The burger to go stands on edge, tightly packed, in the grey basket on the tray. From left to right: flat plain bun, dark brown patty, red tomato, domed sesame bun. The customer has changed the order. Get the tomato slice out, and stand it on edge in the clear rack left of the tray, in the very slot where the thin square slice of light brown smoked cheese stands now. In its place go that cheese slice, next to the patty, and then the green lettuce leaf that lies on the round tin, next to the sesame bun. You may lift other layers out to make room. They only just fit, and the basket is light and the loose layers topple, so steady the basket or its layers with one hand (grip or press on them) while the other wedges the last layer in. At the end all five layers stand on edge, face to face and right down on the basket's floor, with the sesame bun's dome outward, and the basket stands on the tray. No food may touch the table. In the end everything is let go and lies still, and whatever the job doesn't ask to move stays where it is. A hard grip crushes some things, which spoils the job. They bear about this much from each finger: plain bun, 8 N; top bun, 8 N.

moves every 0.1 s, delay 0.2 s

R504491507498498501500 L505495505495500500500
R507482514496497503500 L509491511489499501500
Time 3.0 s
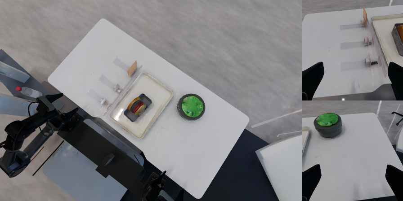C579 R524692195555556561572504431100 L402691286554557561574502433100

R517468533494494504500 L526484521483498503500
R525459548493492505500 L540479530480496504500
R532463562493490505500 L543486527482496505491
R524477544496494503500 L546490518489497502491
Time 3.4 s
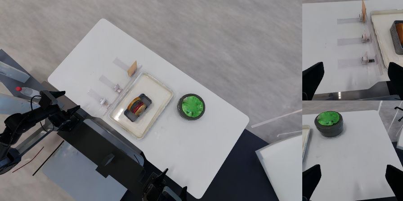C579 R529684203549564559575503434100 L408688291549571550575495434100

R524483547496494503500 L558495516491496504500
R529490554494494504500 L570500512493495505495
R536494567493493504500 L580506506494497506495
R535504573494492504500 L580516493496499505492
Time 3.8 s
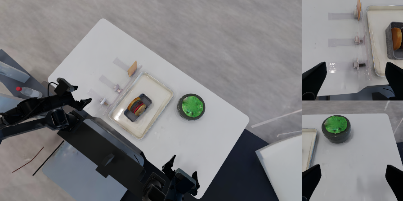C579 R538678219540572557580503439100 L426688296542581540577491437089

R533512574494492504500 L578521485498500505494
R530521572494493504500 L574527476499501504493
R528529571494493504500 L571531470500501503495
R525535567495494504500 L564535463501502502492
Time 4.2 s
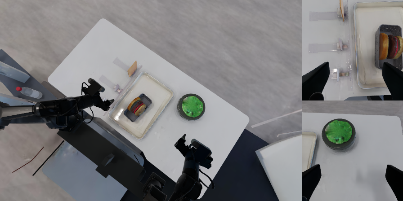C579 R550683242530580551584503446100 L451696292534587536577496436080

R523541565496494504500 L559538459502502502494
R519547561496494503500 L546533463502502501491
R517551559496494503500 L535527469502502500493
R512544547497495502500 L521514482
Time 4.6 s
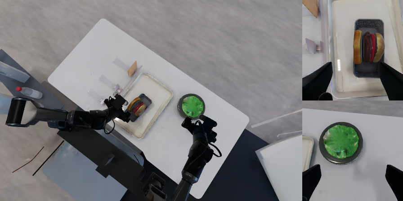C579 R558698263522586546587504450100 L470709278530588536575501434069

R508535537498496502500 L511505492
R504518522 L506499498
R502505513 L504498499
R501498507 L504498499
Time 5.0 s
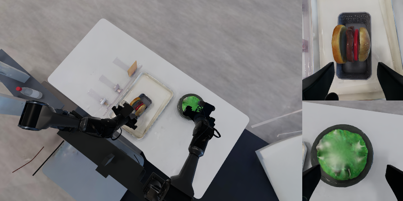C579 R561712274517589543588505454100 L474713274530588537575502433066

R500496506 L504499499
R500497505 L503499500
R500497505
R500498504
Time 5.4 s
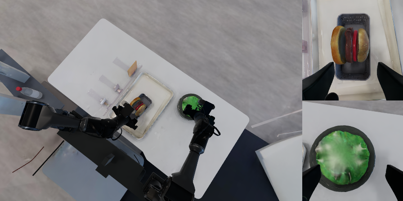C579 R562712275517589543589505454100 L475713274531588537575502433066

R500499503
hold
hold
hold
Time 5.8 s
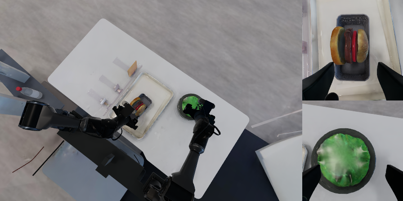C579 R562712276517588544589505455100 L475713274531587537574502433066

hold
R503502500 L504500502
R506503501 L507500505
R511506501499500499484 L514499510500500500494
R516507501499500498484 L519499514500500500494
R520509500499500498470 L522500516500501500488
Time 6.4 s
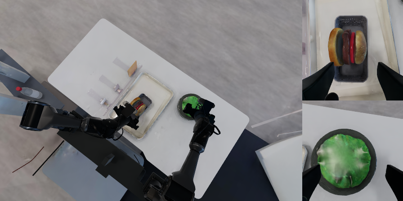C579 R562713277517588544590505456092 L478713275532587537575501433063

R522509500499500498477 L522501516499501501491
R522509500499500498467 L521501515499501501487
R522509500499500498476 L520502514499501501491
R521509500499501498467 L514506510499500501488
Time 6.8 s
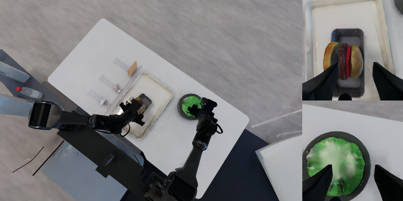C579 R568716278518588543590503457051 L486713280532587537574501433048

R520509500499501498477 L509510507499500501492
R515511499500501499471 L504511504
R511513498500500499481 L501509503
R507512497500500499495 L500505502
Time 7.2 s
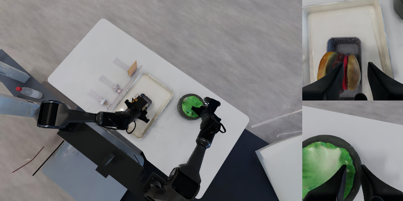C579 R573719279520588543590501457006 L490715282532587537573502432036

R504511496 L498503502
R502509495 L497503502
R502507495 L497503502
R502505495 L497503502
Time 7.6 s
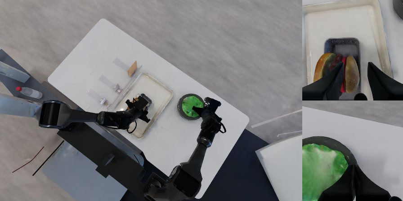C579 R575722280521587544591500457000 L491716282533587536573501432036

R501505495 L497503502
R501504495 L497503501
R502504495 L497503501
R501503495 L498502500
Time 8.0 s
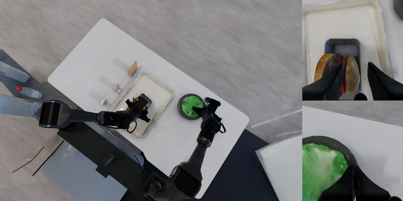C579 R575722279520588544590500457000 L490716283532587536573501432036

R501502497
R500501498
hold
hold
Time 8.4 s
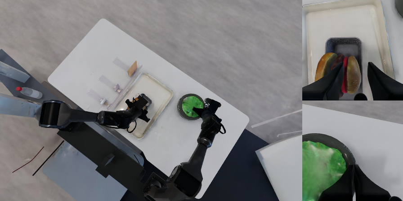C579 R575723278520588543590500457000 L490716283532588536573502432036

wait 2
R500501499 L500501500
R500502499 L500502500
R501504498 L499504501
R502505498 L499506501
R502507499 L500509501
R501509500 L501511502
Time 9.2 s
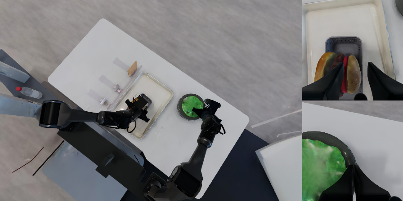C579 R575724277520588543590501457000 L490717283531588536573501432036

R501507501 L501512502
R500506500 L501512502
R498505500499501500514 L501509502
R497505501499501500505 L501507502
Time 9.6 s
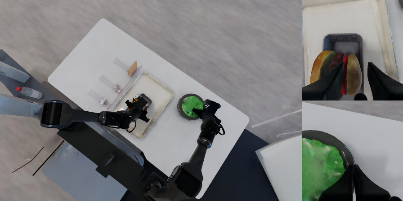C579 R576725278521588544590500456000 L489722283531588536574501433036

R494505501499500501505 L498504500
R494505501 L495503497
R492505502498499500512 L491503493
R490505503498499500510 L488503490
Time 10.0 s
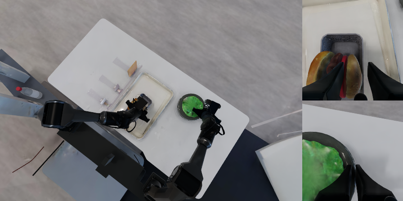C579 R576725278521587544589501455008 L490722283533587536574500432036

R489505503498499500515 L487503488
R490505502498499500511 L486504486
R494503500498499500505 L485506486
R496501498 L485507486
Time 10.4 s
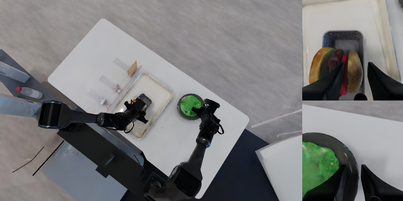C579 R575725279522587544589501455026 L487721281534587537573500432036

R496498498498499501493 L485508487
R497495498499499502493 L484508487
R498492498499499503489 L485503488
R498489499500499504492 L487499490
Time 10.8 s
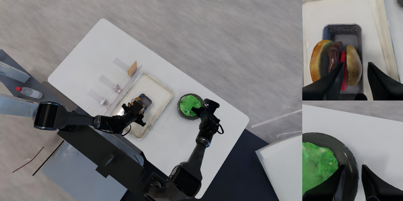C579 R574725278521588543589501455021 L485721277535586537573499432036

R499490500503499507492 L488493492
R500492501505499509495 L489488494
R500493502506499509490 L485490495501499498500
R499495502505499507492 L481494496502500495500
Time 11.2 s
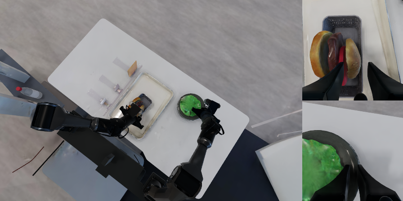C579 R573724278514588545589508455008 L482720274533588536574500433036

R499497502502499504500 L478500496502500493500
R499498502 L479503496502500491500
R499499502 L484502495501501492494
R499499502 L489500496501501493494
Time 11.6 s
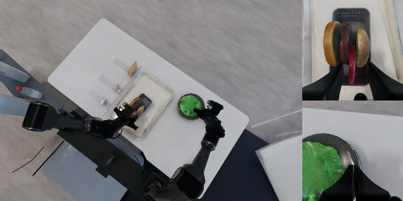C579 R573723278509587548588515456000 L473721274536585538575499433036

R499499502 L496497497501501495500
R499499501 L500496498501501496500
L502495498501501497500
L502495499
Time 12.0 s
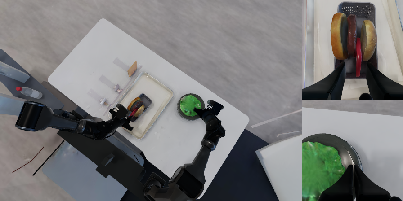C579 R573723278509587548588515456000 L470722273540583538575495433031

L501495499
L501495499
L501497499
hold
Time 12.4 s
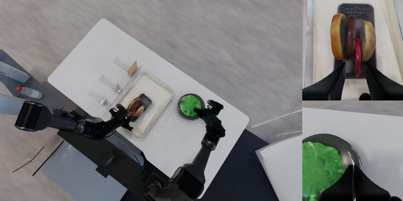C579 R573723278509587548588516456000 L470721273541583538574495433031

hold
hold
R500501501 L499504499500500501500
R499502501 L499507498501501502500
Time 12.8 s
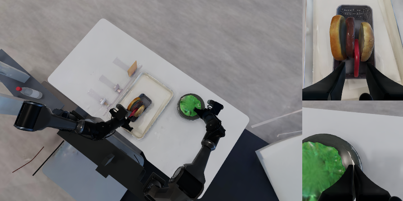C579 R573723278509587548588516456000 L471721272542582539574494433031

R498503501 L500513498502501503500
R497504502 L500519499503501504500
R497508502 L502520501502500503500
R497511502 L504519504
R498512501 L503514504500500501493
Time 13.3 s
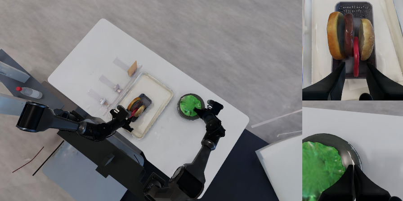C579 R573723278509587548588515456000 L471725272540582540573497432031

R498511500 L502510504500500501493
R497507500 L500507504501500501488
R496507500499500498500 L499505503501499502490
R494507500498500497514 L499504503500499502480
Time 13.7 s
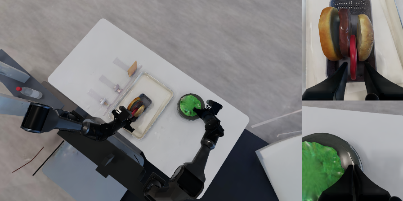C579 R573725279509587549589515456000 L472727272542582539572496431020

R493506500497500495507 L499503503500499502484
R492507499496500495506 L499495503500499502492
R492507498496500496500 L499485503500499501492
R490507499496500497511 L499473503500498501492
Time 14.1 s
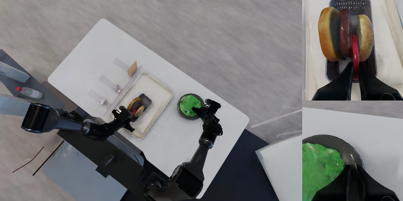C579 R573725280514587548589510456008 L472727272541582539571497430008

R489507499496500497509 L500462503
R487507500496500498515 L501450503
R486507500497500499512 L500444502
R486507500497500500517 L499445508
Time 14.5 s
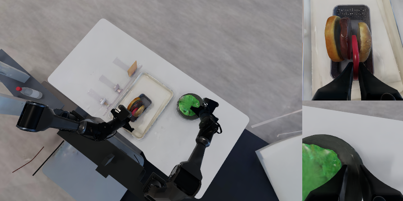C579 R571725281518587546590505456023 L472717272540583539572497431008

R486507500497499500512 L499449514
R489507499498499500512 L499464532
R491506498498499500508 L498476547
R494502496 L499487558
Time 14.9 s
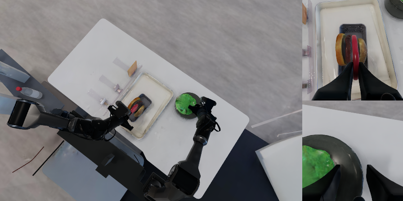C579 R569725282519587545590504456042 L473702276540583539573497431008

R496499495 L501493560501500500492
R496490496498499501493 L504500559503500498492
R496482496498500501493 L505505558505499498492
R487476498498498499500 L505516557507498499492
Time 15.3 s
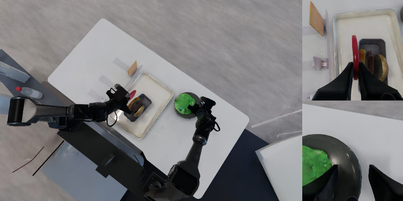C579 R569725281518588544590504456043 L471700297537583542574501433008

R479472501499497495500 L503526557508497501492
R465475503498495492500 L502532556510496502492
R456478503497494490500 L502534556510495501492
R459486500496494491500 L502528547508496500492
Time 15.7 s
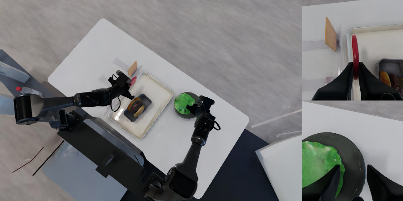C579 R563717282520588543591500459040 L471708316534580550577507437008

R467490498497496493500 L502521538507497500492
R482494497498498496500 L502511522504499500492
R493496497 L502505510
R499498496 L502501504
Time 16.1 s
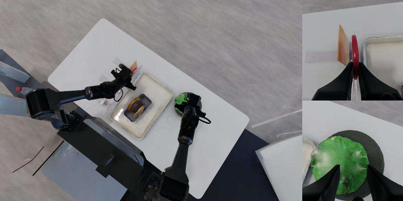C579 R551714283524588542594491466040 L471716329531576558580513441008

R500498497 L502500502
R500498497 L501501502
R501498497 L501501502
R501499497
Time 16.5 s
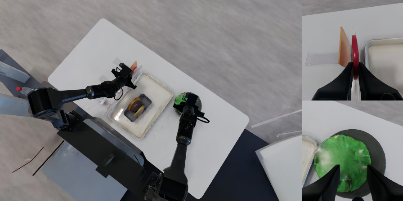C579 R551713283524588541593490466040 L471716330531575558579513440008

hold
hold
hold
hold
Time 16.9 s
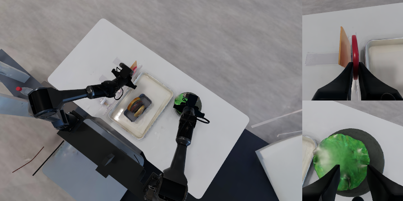C579 R551713282525588541593490465040 L471717330531575558579513441008

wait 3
R505501501501501502500
R509504501502501504500
R518507502504502509489
R524510503506502512489
R528512505506502514482
R529512506507502514487
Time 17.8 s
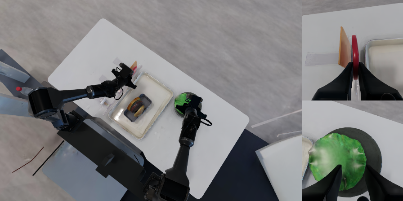C579 R555715281519589542593498463030 L472716330531575558579513441008

R524512506506501512484
R518514505505501511489
R509516504503500507490
R503517504502499504500
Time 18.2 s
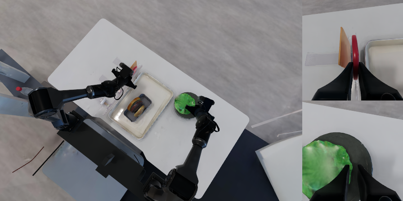C579 R564719281509587548591513460005 L472716330531575558579513441008

R501516504
R501516503
R501515502
R501514502
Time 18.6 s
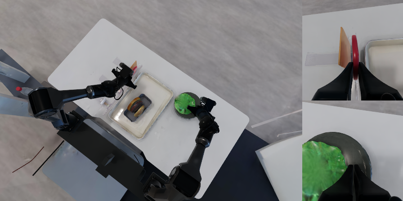C579 R565723282506587549591516461000 L472716330531575558579513441008

R501510502
R502507502500501499500
R502507500498501497514
R503507499497500496506
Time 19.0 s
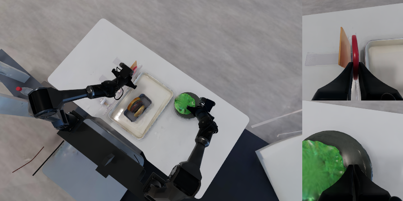C579 R565725282506587550591516461000 L472716330531575558579513441008

R504507498497500495505
R504507497497500495500
R503507497497500496510
R504507497497500497509
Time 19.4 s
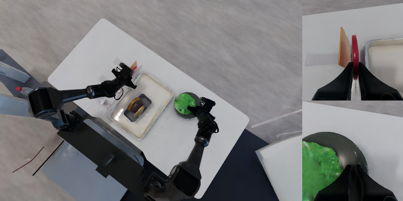C579 R567725282512587548591510460008 L472716330531575558579513441008

R504507496497500498513
R504507497497500498509
R503506497498500499509
R502506498499500500506
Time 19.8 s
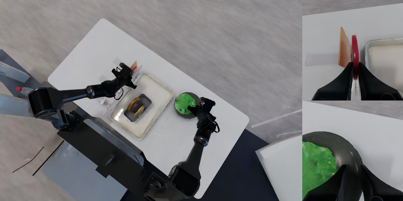C579 R568725281515587547591505460023 L472716330531575558579513441008

R502502498499500502500
R502498498
R501489498499500502493
R501481500500499501493
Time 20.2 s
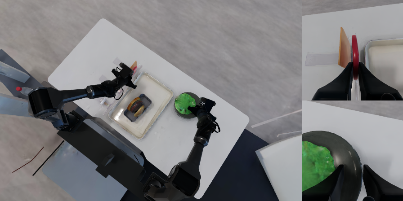C579 R569725281515588546591505460029 L472716330531575558579513441008

R490476501500499498495
R480474502499498495500
R466478502497498492507
R454484501495497490507
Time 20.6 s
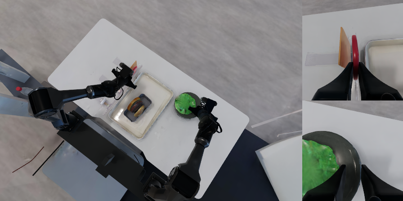C579 R567719280516588545592503460022 L472716330531575558579513441008

R458489500495497491514
R467492500497498492511
R483496499498499496505
R493499499
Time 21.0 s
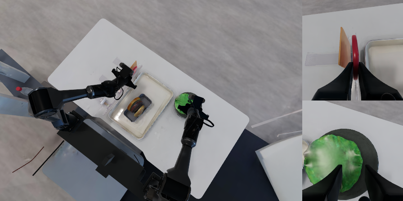C579 R553713281524587542593491465037 L472716330531575558579513441008

hold
hold
hold
R504502500500501502500
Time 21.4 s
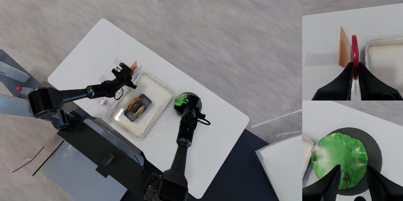C579 R552713281525587541593490464038 L472716330531575558579513441008

R508504500501501504500
R515507502503501508492
R522510504505502512492
R526511507506502514484
R526511508507502514487
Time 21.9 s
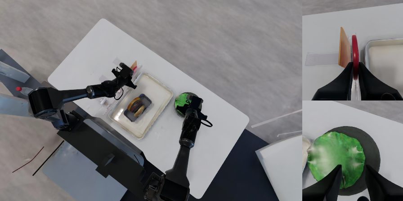C579 R556715280520588542593497462031 L472716330531575558579513441008

R522512508506501512484
R518513506505500511489
R511515505504500507488
R506516505503500505493
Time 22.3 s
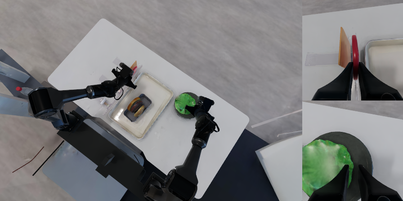C579 R564719281509588547591512460007 L472716330531575558579513441008

R502515505
R501516504
R500516503
R501516502
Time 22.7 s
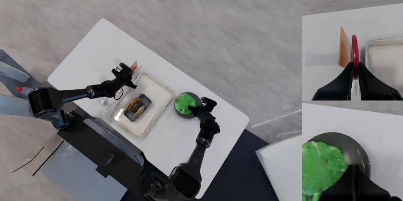C579 R565723282506587549590516460000 L472716330531575558579513441008

R501514502
R501511502
R501510501
R500510500
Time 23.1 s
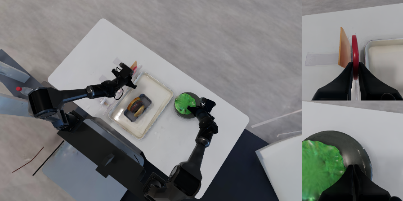C579 R565725282506586550590516460000 L472716330531575558579513441008

R500510500
R500510500
R500510500
R499510499
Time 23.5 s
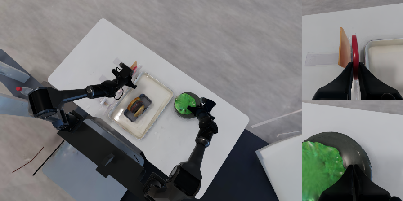C579 R565725283506586551590516461000 L472716330531575558579513441008

R499509499
R499509498
R498508497
R498508497
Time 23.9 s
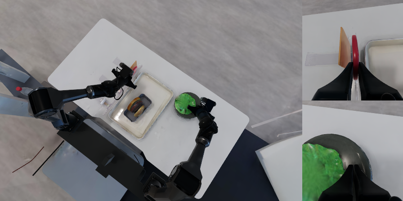C579 R566725283507585552590517460000 L472716330531575558579513441008

R498508498
R498508498
R498508497
R498507497
R498508497
R498508497
R498507498
R498507497
R498507497
R499507497497499500500
R499507497497499499500
R500507497496500497514
R501507497495500495506
R503507495495500495505
R504508494495500495500
R502507494496499497510
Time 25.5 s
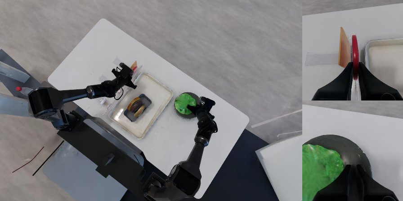C579 R566725284511586550591512460005 L472716330531575558579513441008

R502507493496500498508
R501508492496500499500
R501508492496500500500
R500508492496500501500
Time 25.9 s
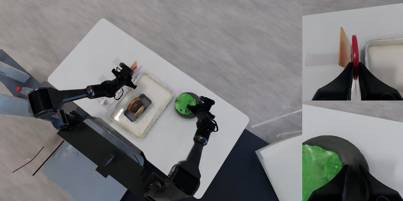C579 R567725284514586550592508461014 L472716330531575558579513441008

R499507493496500501500
R499507492496500501500
R500507493497500501500
R500506494
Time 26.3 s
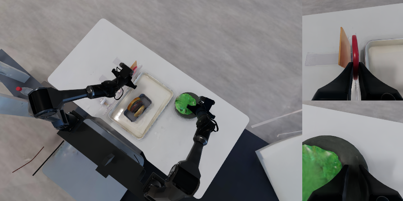C579 R567725284514586550592508461014 L472716330531575558579513441008

R500507494497500501500
R500507493497500501500
R499507493497500501500
R499507493497500501500
R499507493497500501500
R499507493497500501500
R499505493497500502500
R500502493497500503500
R499497493498500505500
R500492494500501507500
R493491497500501506500
R487490502500500504500
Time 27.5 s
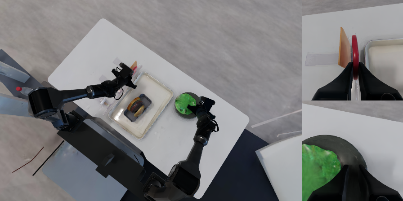C579 R568725283512586549591509460014 L472716330531575558579513441008

R480490507500500503517
R475489509500499502517
R475491509500499502523
R478493507500499501516
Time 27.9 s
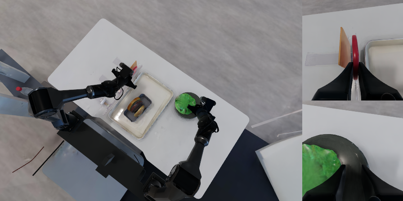C579 R565725284511587549590512458030 L472716330531575558579513441008

R483497505501499501512
R488501503501499501505
R489502502
R489502502
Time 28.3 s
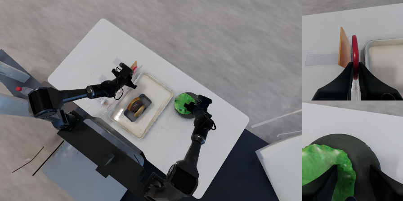C579 R562724285511587549590512459049 L472716330531575558579513441008

R486502503
R482502504
R479502505
R476502506499499502500
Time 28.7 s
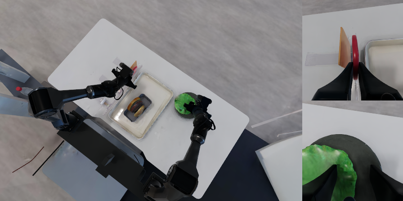C579 R562724286511586550591512459049 L472716330531575558579513441008

R476502506
R476502505498499502500
R477502504498499503500
R478501503498499503500
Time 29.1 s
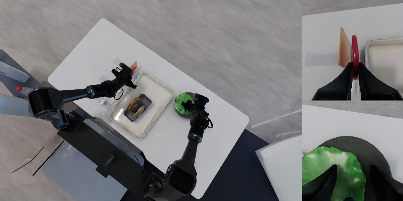C579 R558724288512585551591511459049 L472716330531575558579513441008

R482501501498499503500
R484501500498499503500
R487497499498499503500
R488494499498499503500
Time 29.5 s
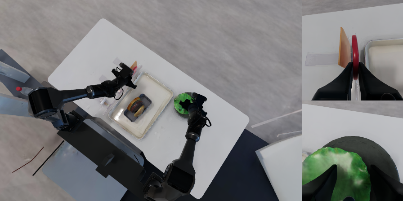C579 R557724289512585550591511459049 L472716330531575558579513441008

R488486498498499503500
R488477498498499503500
R482470494496496495500
R477463491495493486500
R477460492496492482500
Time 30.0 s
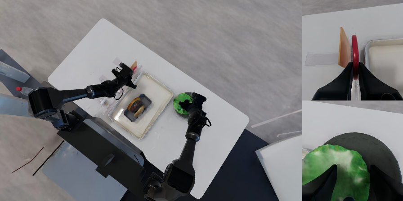C579 R554724286509589545591511459049 L472716330531575558579513441008

R482458496500492480500
R491463500503496486500
R497469503505498492500
R499473505506500497500
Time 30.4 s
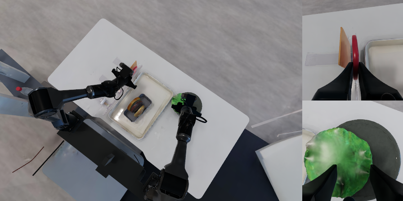C579 R547720282521590538594491469049 L472716330531575558579513441008

R499475506506500498500
R500474506506500498500
R500474506507500498500
R500478506506500498500
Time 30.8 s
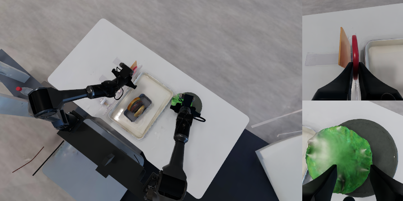C579 R547719282522590537594489469049 L472716330531575558579513441008

R500485506504500499500
R500491506
R500495503
R499498501
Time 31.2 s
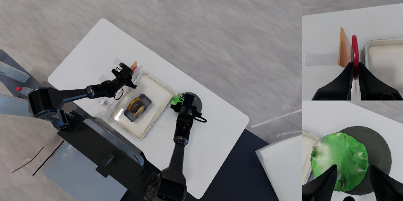C579 R547714283524588541594490468049 L472716330531575558579513441008

hold
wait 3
R493503505498501495500 L500500503
R486506510496502489500 L500500505
R474511519493504480500 L499500510500499500492
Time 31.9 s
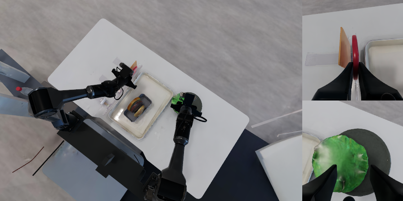C579 R547713284525588541594489468049 L472716330531575558580513441008

R467517524489505473500 L499501513500498500492
R469520523489506471500 L499503514
R474520520490507472500 L500505513
R490520510493506480500 L501510508
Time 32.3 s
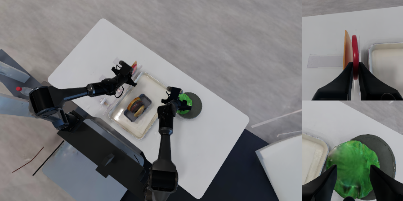C579 R535716292548582533587462469049 L471717335530575559581513443008

R503521502495505486500 L502514504
R514521495497504493500 L501517501499500499492
R518520493498503496500 L500518500
R517518493499502498493 L498519499497499497492
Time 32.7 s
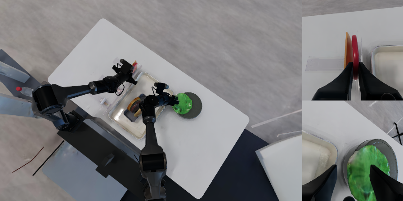C579 R532722295562573527578445469049 L472720337531575559581512443008

R514517494499501499493 L496519499495500496492
R509508496499500499493 L495516499494500494492
R505499497 L495513499494500494492
R504492497498500499487 L495511499495500494492
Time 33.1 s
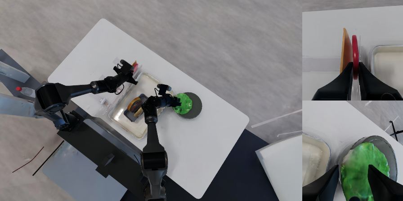C579 R535725294564572526576444467042 L472724337534575556582506443008

R504485497498500499488 L496510498495500495492
R506480496498501500488 L496508498496500497492
R507479495499501500493 L496506498
R510480494499501500491 L495506498499500501514
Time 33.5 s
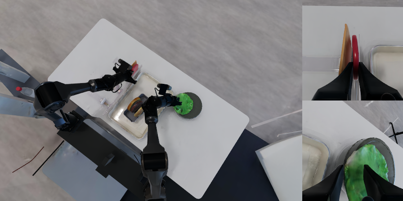C579 R535721294564572526577444469026 L472726338540575553582497443008

R512481493499502500494 L495506497
R515481492499502500493 L493504496
R516482491499502500495 L491502495499499502493
R517483491499501500494 L488496492499499502492
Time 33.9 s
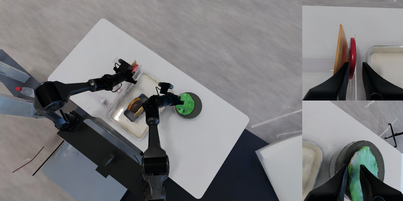C579 R538714293564572527577444469016 L473726337542574552581496441021

R518484491 L487490490
R518486491 L487481488
R518487491 L486476486
R513491492 L488480489497500503500
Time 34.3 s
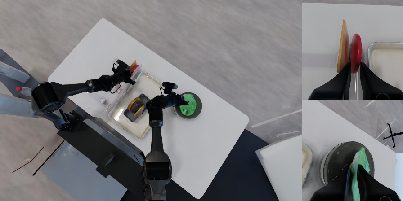C579 R542708292564572527577444469010 L470723335541575552582495442014

R509495494 L490486494495500505500
R505498496499502500490 L494494500492501507504
R504500497498502500490 L497495506490500508500
R504495497 L499497507491501507509
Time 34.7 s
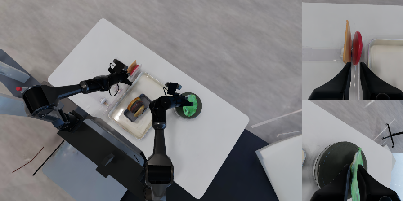C579 R545705291564572527576444469002 L467719333537579548582497443015

R503491497 L500501505492501506507
R503490497 L499503502495501504500
R503490497 L499502500497500503500
R503493497
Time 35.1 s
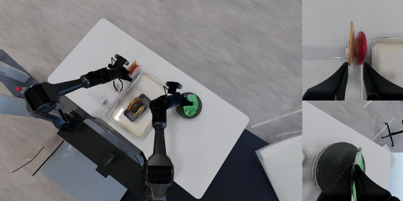C579 R545702291564572526576444468002 L466718336532585541582497443023

R503496497
R503499497
R503500497
R503500497
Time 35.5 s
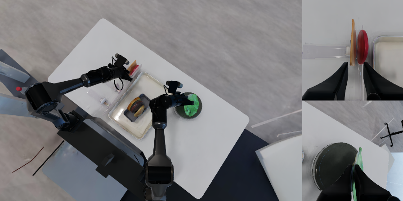C579 R545701290564572525576443469002 L466718336531586541582498443023

R503500497
R502500498
R502500498
hold
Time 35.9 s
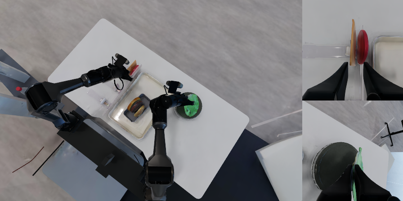C579 R545700290564572525576443469002 L466718336530586541582498443023

hold
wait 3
R500499499502499504499 L499500501500501499500
R500497498503499507499 L498500501500502498500
R501494497506498512499 L497500502499503497500
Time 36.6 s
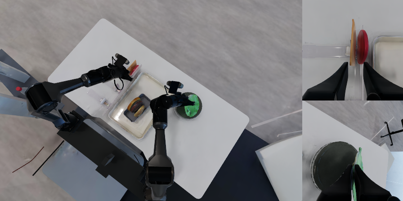C579 R546700290564573524576444468002 L466718336530586540582498443023

R501493497507497516499 L496500504498504496500
R500493497509496519499 L497503504498503496500
R499493497509496520499 L499505505499502497500
R498493497509495520499 L503509505
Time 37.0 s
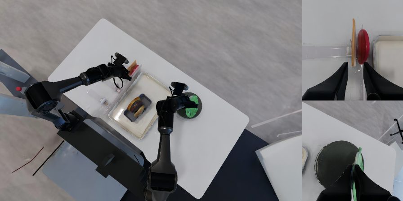C579 R547697287551580530584460464002 L465719337534587537580494440023

R498492498509495520499 L504513506
R498492498509495520499 L504514505
R498491499510496520499 L504511505
R498492500509497517499 L503505504
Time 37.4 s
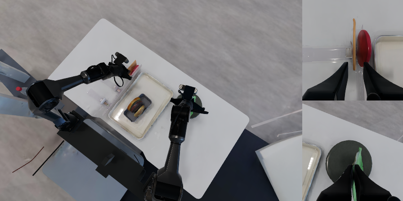C579 R547694285531587539592484464002 L466723338534587536579493440023

R498493501508497513499 L502502504
R498496503505498507499 L501499503501500498477
R498498504503498503499 L501498503501500498477
R498500504 L502499502501500498491
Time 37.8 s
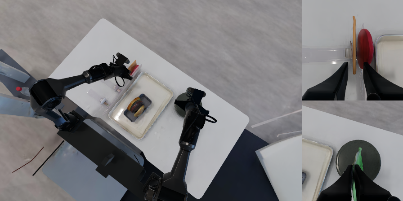C579 R548691284515587546594502466002 L467724338535587535579493440009

R499500503 L501499502
R499500503
R500500503
R500500503 L499493500
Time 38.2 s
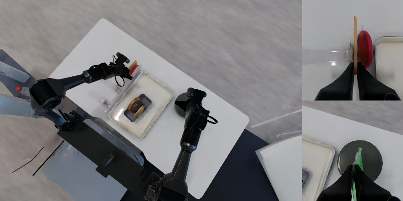C579 R547691284514587547594502466002 L467724339536586536579492439005

R500500503 L498485499
L496473497
L495462496
L491456490
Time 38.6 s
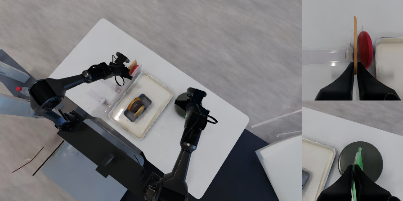C579 R547691285514587548594503467002 L467722339536586536579492439005

L486455484
L481456473
L478458465
L486467452499502501496
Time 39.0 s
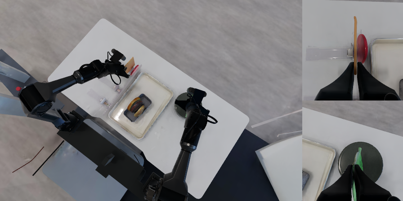C579 R547691285514587548594503467001 L463707336537585537579492440005

L493477444
L506487437499503502496
L514493433500503502496
L519497431500503501496
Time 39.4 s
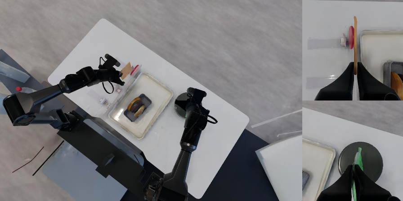C579 R547691285514587548594503467001 L462697318539585535577491437005

L520497431
L520497432500501501496
L521496434500502501496
L518495447
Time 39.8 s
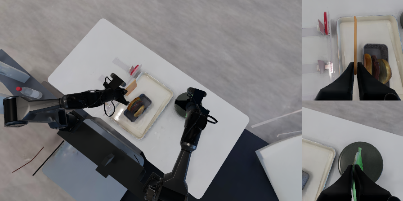C579 R547691285514587548594503467001 L470697294540586533574491433005

L514496459501501501496
L507497478
L502497492
L499497499
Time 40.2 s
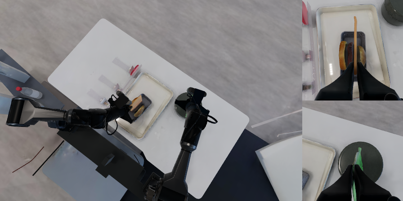C579 R547691285514587548594503467001 L475696278541586531572491431005

L499497501
L499498501
L499498502
L499498501
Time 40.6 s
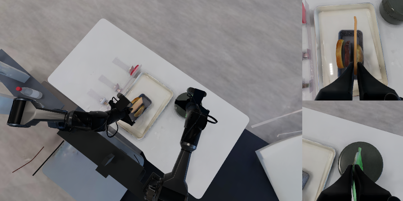C579 R547691285514587548594503467001 L475696277540586531572491431005

hold
hold
hold
hold
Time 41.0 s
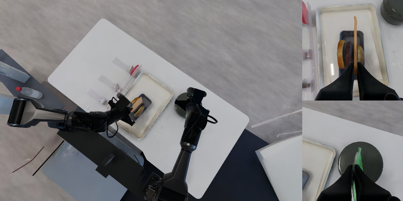C579 R547691285514587548594503467001 L475695278540586533572492432005

L500505500
L500509500
L500519500
L499528499
L500536498
L501539498
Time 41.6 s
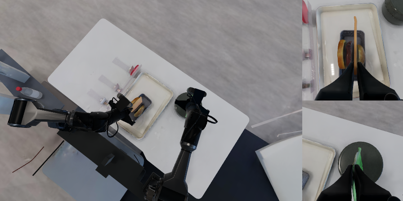C579 R547691285514587548594503467001 L475699278539586533573493432005

L501540498
L501541498
L501537498
L501534498
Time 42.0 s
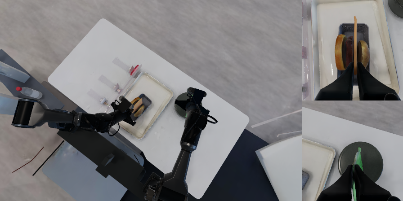C579 R547691285514587548594503467001 L475712278539586534573493432005

L500527498
L499523498
L499515498
L499510498
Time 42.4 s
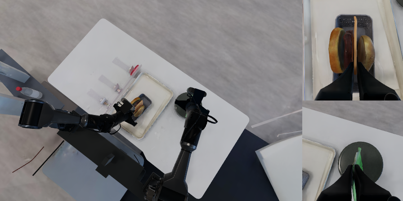C579 R547691285514587548594503467001 L475721278540585534573493432005

L499506497499501500514
L498505497499501500506
L496499496499501500505
L494494495
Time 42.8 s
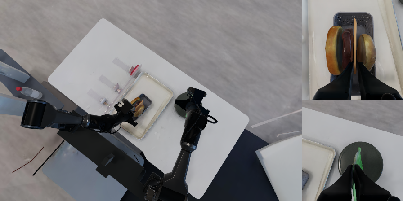C579 R547691285514587548594503467001 L476722278540585534573492432013

L491487495
L490480494
L493478501496500501500
L497478508492500501500
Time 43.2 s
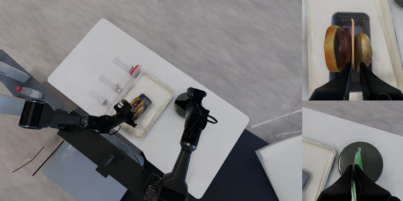C579 R547691285514587548594503467001 L475719276541585533572492431012

L503481517487501500500
L506483524484502500500
L509489525481501501500
L510494523479500502500
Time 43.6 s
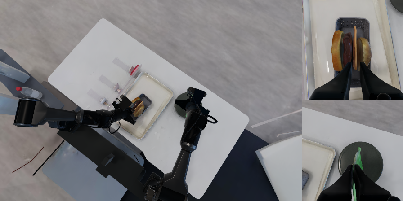C579 R547691285514587548594503467001 L476713281539589523573485433012

R492500498501502501499 L511507519475498504500
R484499497501503502499 L511516515471497506500
R469498493502506503499 L517516514467497502500
R456495491503507504499 L521512514466497497500
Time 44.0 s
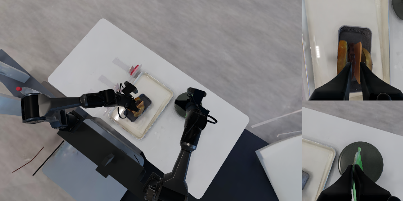C579 R546691285514587548594504465001 L480714289535594501576472441012

R451494489504509504499 L526503519467497489494
R450494489504510504499 L529496523469497484494
R451494489504510503499 L526497523476498483500
R451495489503510503499 L523500521481498484500
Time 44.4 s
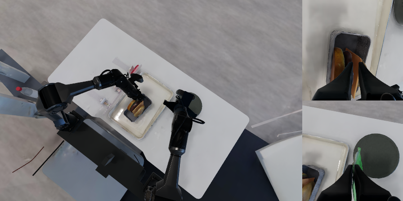C579 R529690282513586549590510458001 L488718296542586469576449460004

R452495488503510503499 L514512513489499490496
R452495488504510504499 L509521506494499494500
R452496486503510504499 L505525502497500498500
R452497486503510504499 L502526502
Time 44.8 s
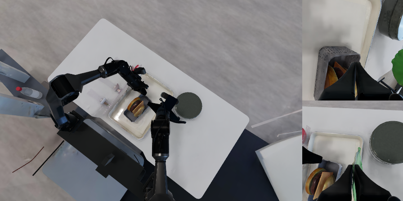C579 R512689280515584551585516450001 L493722302551574457570435471000

R453497485502511503499 L501522502
R454497485502511503499 L500517501
R465497487502509502499 L500512501
R475497491502508501499 L500509501
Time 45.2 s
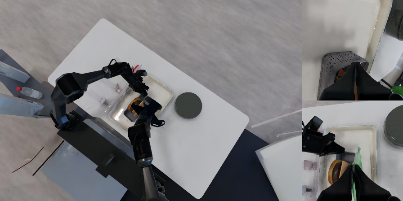C579 R493688277515583553579522442001 L494729302551574456570435471000

R488498495501505500499 L499509501
R498498497500503499499 L498508500
R502499498 L497508500
R503500499 L497508500
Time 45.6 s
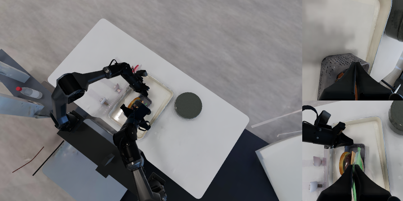C579 R486687275516583554574526438001 L494729302552573456569433470000

R503500499 L497508501
R503500499 L497508500
R503500499 L497507500
L497506500
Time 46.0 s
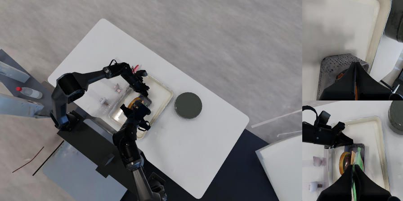C579 R487687275517583553574525438001 L494729302553572456568433472000

L497506500
L497506500
L497505500
L497505500
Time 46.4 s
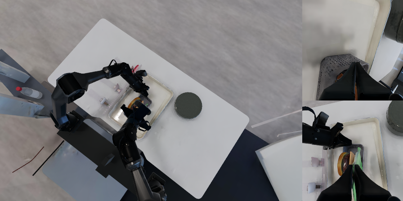C579 R487687275518583553575524438001 L494729302554572456568432473000

L498505500
L497505500
L497505500
L497505500
L498505500
L498505500
L497505500
R499501503 L497505500
R498502506501501501499 L498505500
R497504511 L498505500
R497505515502502502499 L497505500
R496505518503502502499 L497505500
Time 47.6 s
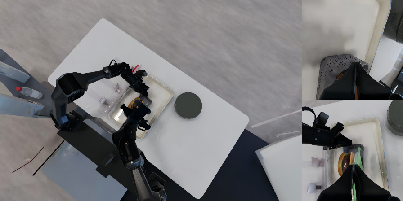C579 R487687276518583553574524437001 L494729302554572456568432473000

R496504519503502503499 L497505500
R496505518503502503499 L498505500
R497506516502501502499 L498505500
R498509511 L497505500
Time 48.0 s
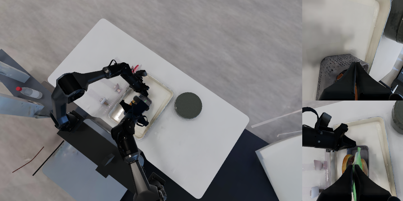C579 R485690281518583554572526436001 L494729302554572456568432473000

R499511508 L497505500
R499515506 L498505500
R500520504500501500499 L497505500
R500528503499501499499 L497505500
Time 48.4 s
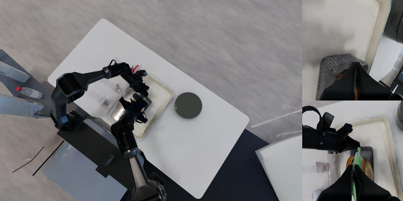C579 R483693284517582554572527436001 L494729302554572456568432473000

R500532502499500498499 L498505500
R500533502499500498499 L498505500
R500533501 L497505500
R499530501499499499499 L497505500
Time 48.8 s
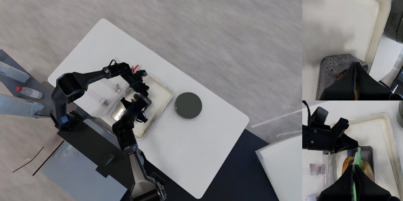C579 R484702284520583553571524434001 L494729302554572456568432473000

R498528500 L497505500
R498524500 L498505500
R498521500 L497505500
R498518500 L497505500
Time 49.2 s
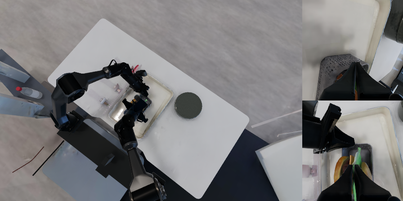C579 R485711284522583552572522434001 L494729302554572456568432473000

R498518499 L497505500
R498514499 L498505500
R497513498 L498505500
R497513497 L497505500
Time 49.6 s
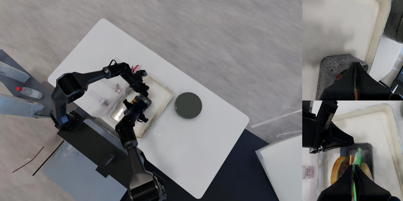C579 R485713285522582554572523435001 L494729302554572456568432473000

R497513497 L497505500
R496511496498500501515 L498501500
R496510495498500501515 L497498500
R494501490497500501510 L497490500500500500500
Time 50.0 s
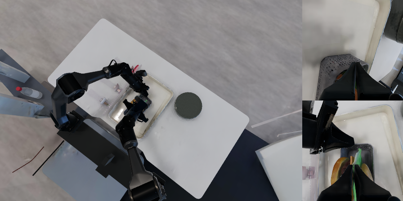C579 R485713285521581554572524435006 L494729302554572456568432473000

R493491486497500500500 L497483500
R499482477497501499500 L495475502499501498500
R507475470497501498500 L493468504499501495500
R519474459496502497514 L487460508497501492514
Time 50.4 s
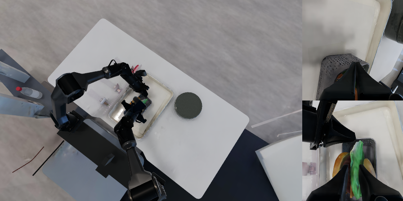C579 R482713283520582553572524435015 L493729302553573457570434473000

R527478450495503496514 L484454512496501489509
R527483454495503496528 L486456511497501489519
R522486461495502496522 L490461508497501490514
R513492476497501498510 L496470502498502492508
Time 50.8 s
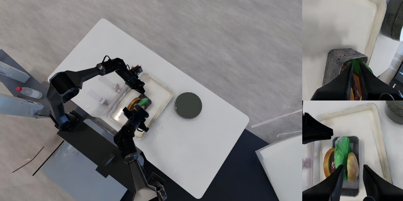C579 R488705270525583550571519432040 L488722307557569455566429476016

R507496486 L500475498499502494500
R503498492 L502478497499502495500
R502499494 L503479496500501495500
R502498495 L503479497500501495500
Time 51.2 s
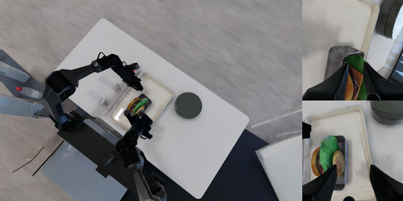C579 R491703265527584548570517431049 L486719308559567454564427476023

R501498496 L504479497500501495500
R501499497 L503483498500501496500
R501500498 L502489499
L502493501
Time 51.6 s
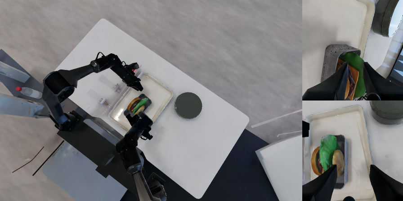C579 R491702264526584548571517431049 L486716307560565453562425476023

L502496502
L502498502
hold
hold
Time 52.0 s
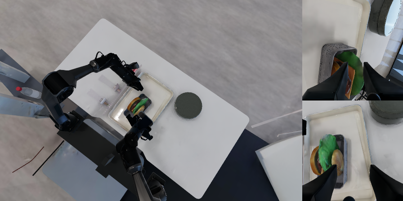C579 R492703264526584547571517431049 L487714307561564453561424476023

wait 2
R507502506499498498500
R514503512498496497500
R527506524496493495494
R536508535495492494494
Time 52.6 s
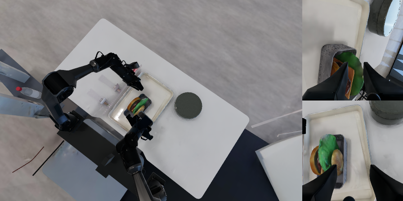C579 R493703264527584546572514432049 L487714307561564453561424476023

R540508542495490494488
R540508543495488494491
R541508543495488494486
R541508544496488493490
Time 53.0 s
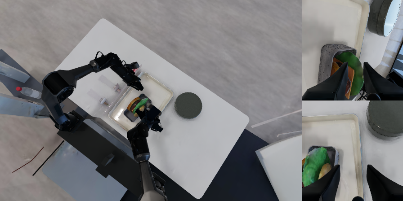C579 R507706274529586542579503439036 L487714307561564453561424476023

R541508544496488493486
R542508543496488493490
R539510540496489494487
R536512536497491495491
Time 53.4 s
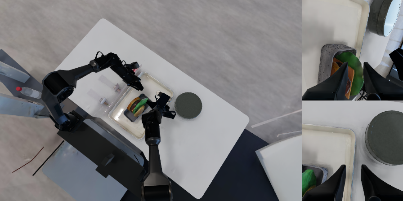C579 R520710287530587539586493450018 L487714307561564453561424476023

R529517528498493496488
R523521523498494496492
R515526516500496498500
R510528513
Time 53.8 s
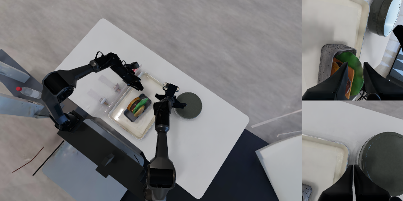C579 R531716295531588537590486459000 L487714307561564453561424476023

R507529509
R507531506
R509523503
R512514501
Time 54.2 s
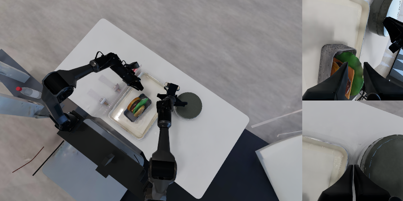C579 R532725297530588537591485461000 L487714307561564453561424476023

R514505500
R515502500
R515500500
R515499499
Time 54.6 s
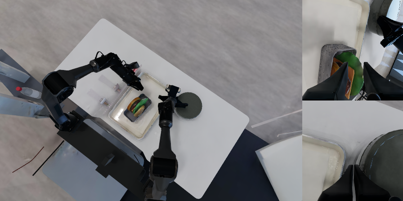C579 R535729296530588537591486460000 L487714307561564453561424476023

R515498499
R514498499
R508497501
R502497503
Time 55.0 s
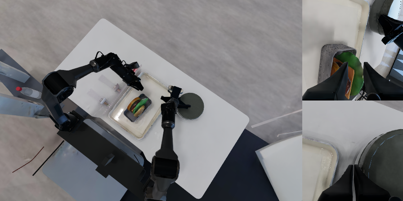C579 R538730295530588537591485461000 L487714307561564453561424476023

R493493507
R485491510
R485478511502501500514
R488467510502501500506
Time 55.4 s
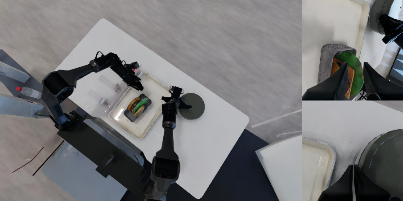C579 R537729295530588537591485461000 L487714307561564453561424476023

R494458508502501500511
R497453506502501500508
R498459505502500500521
R497467504502500500516
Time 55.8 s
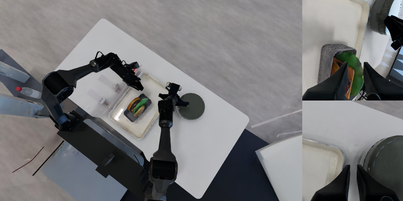C579 R534719297531588537590485460014 L487714307561564453561424476023

R498480503502500500508
R499488503
R499493504
R500493504
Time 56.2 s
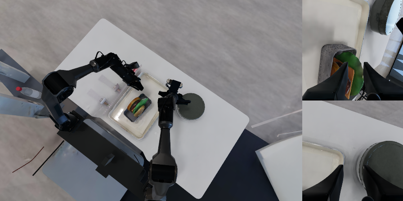C579 R533712297531588537590484460030 L487714307561564453561424476023

R500493505
R500494505
R500495504
R500497502
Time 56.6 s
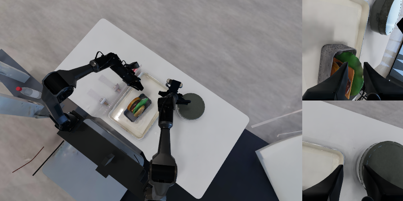C579 R533711298531587537590485460030 L487714307561564453561424476023

hold
hold
hold
hold
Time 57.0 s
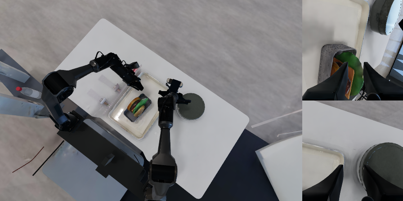C579 R533710298531587538590485460030 L487714307561564453561424476023

hold
hold
hold
hold
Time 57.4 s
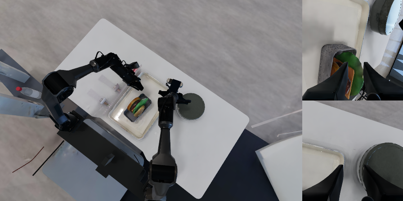C579 R533710298531587538590485460030 L487714307561564453561424476023

hold
hold
hold
hold
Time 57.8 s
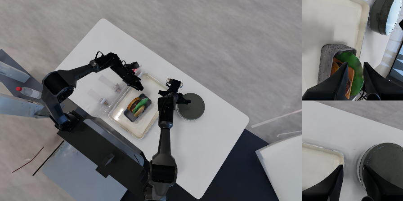C579 R533710298531587538590485460030 L487714307561564453561424476023

hold
hold
hold
hold
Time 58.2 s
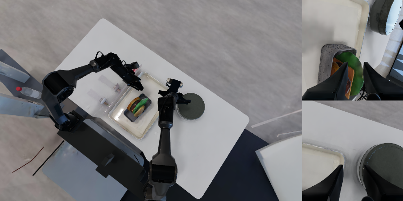C579 R533710298531587538590485460030 L487714307561564453561424476023

done
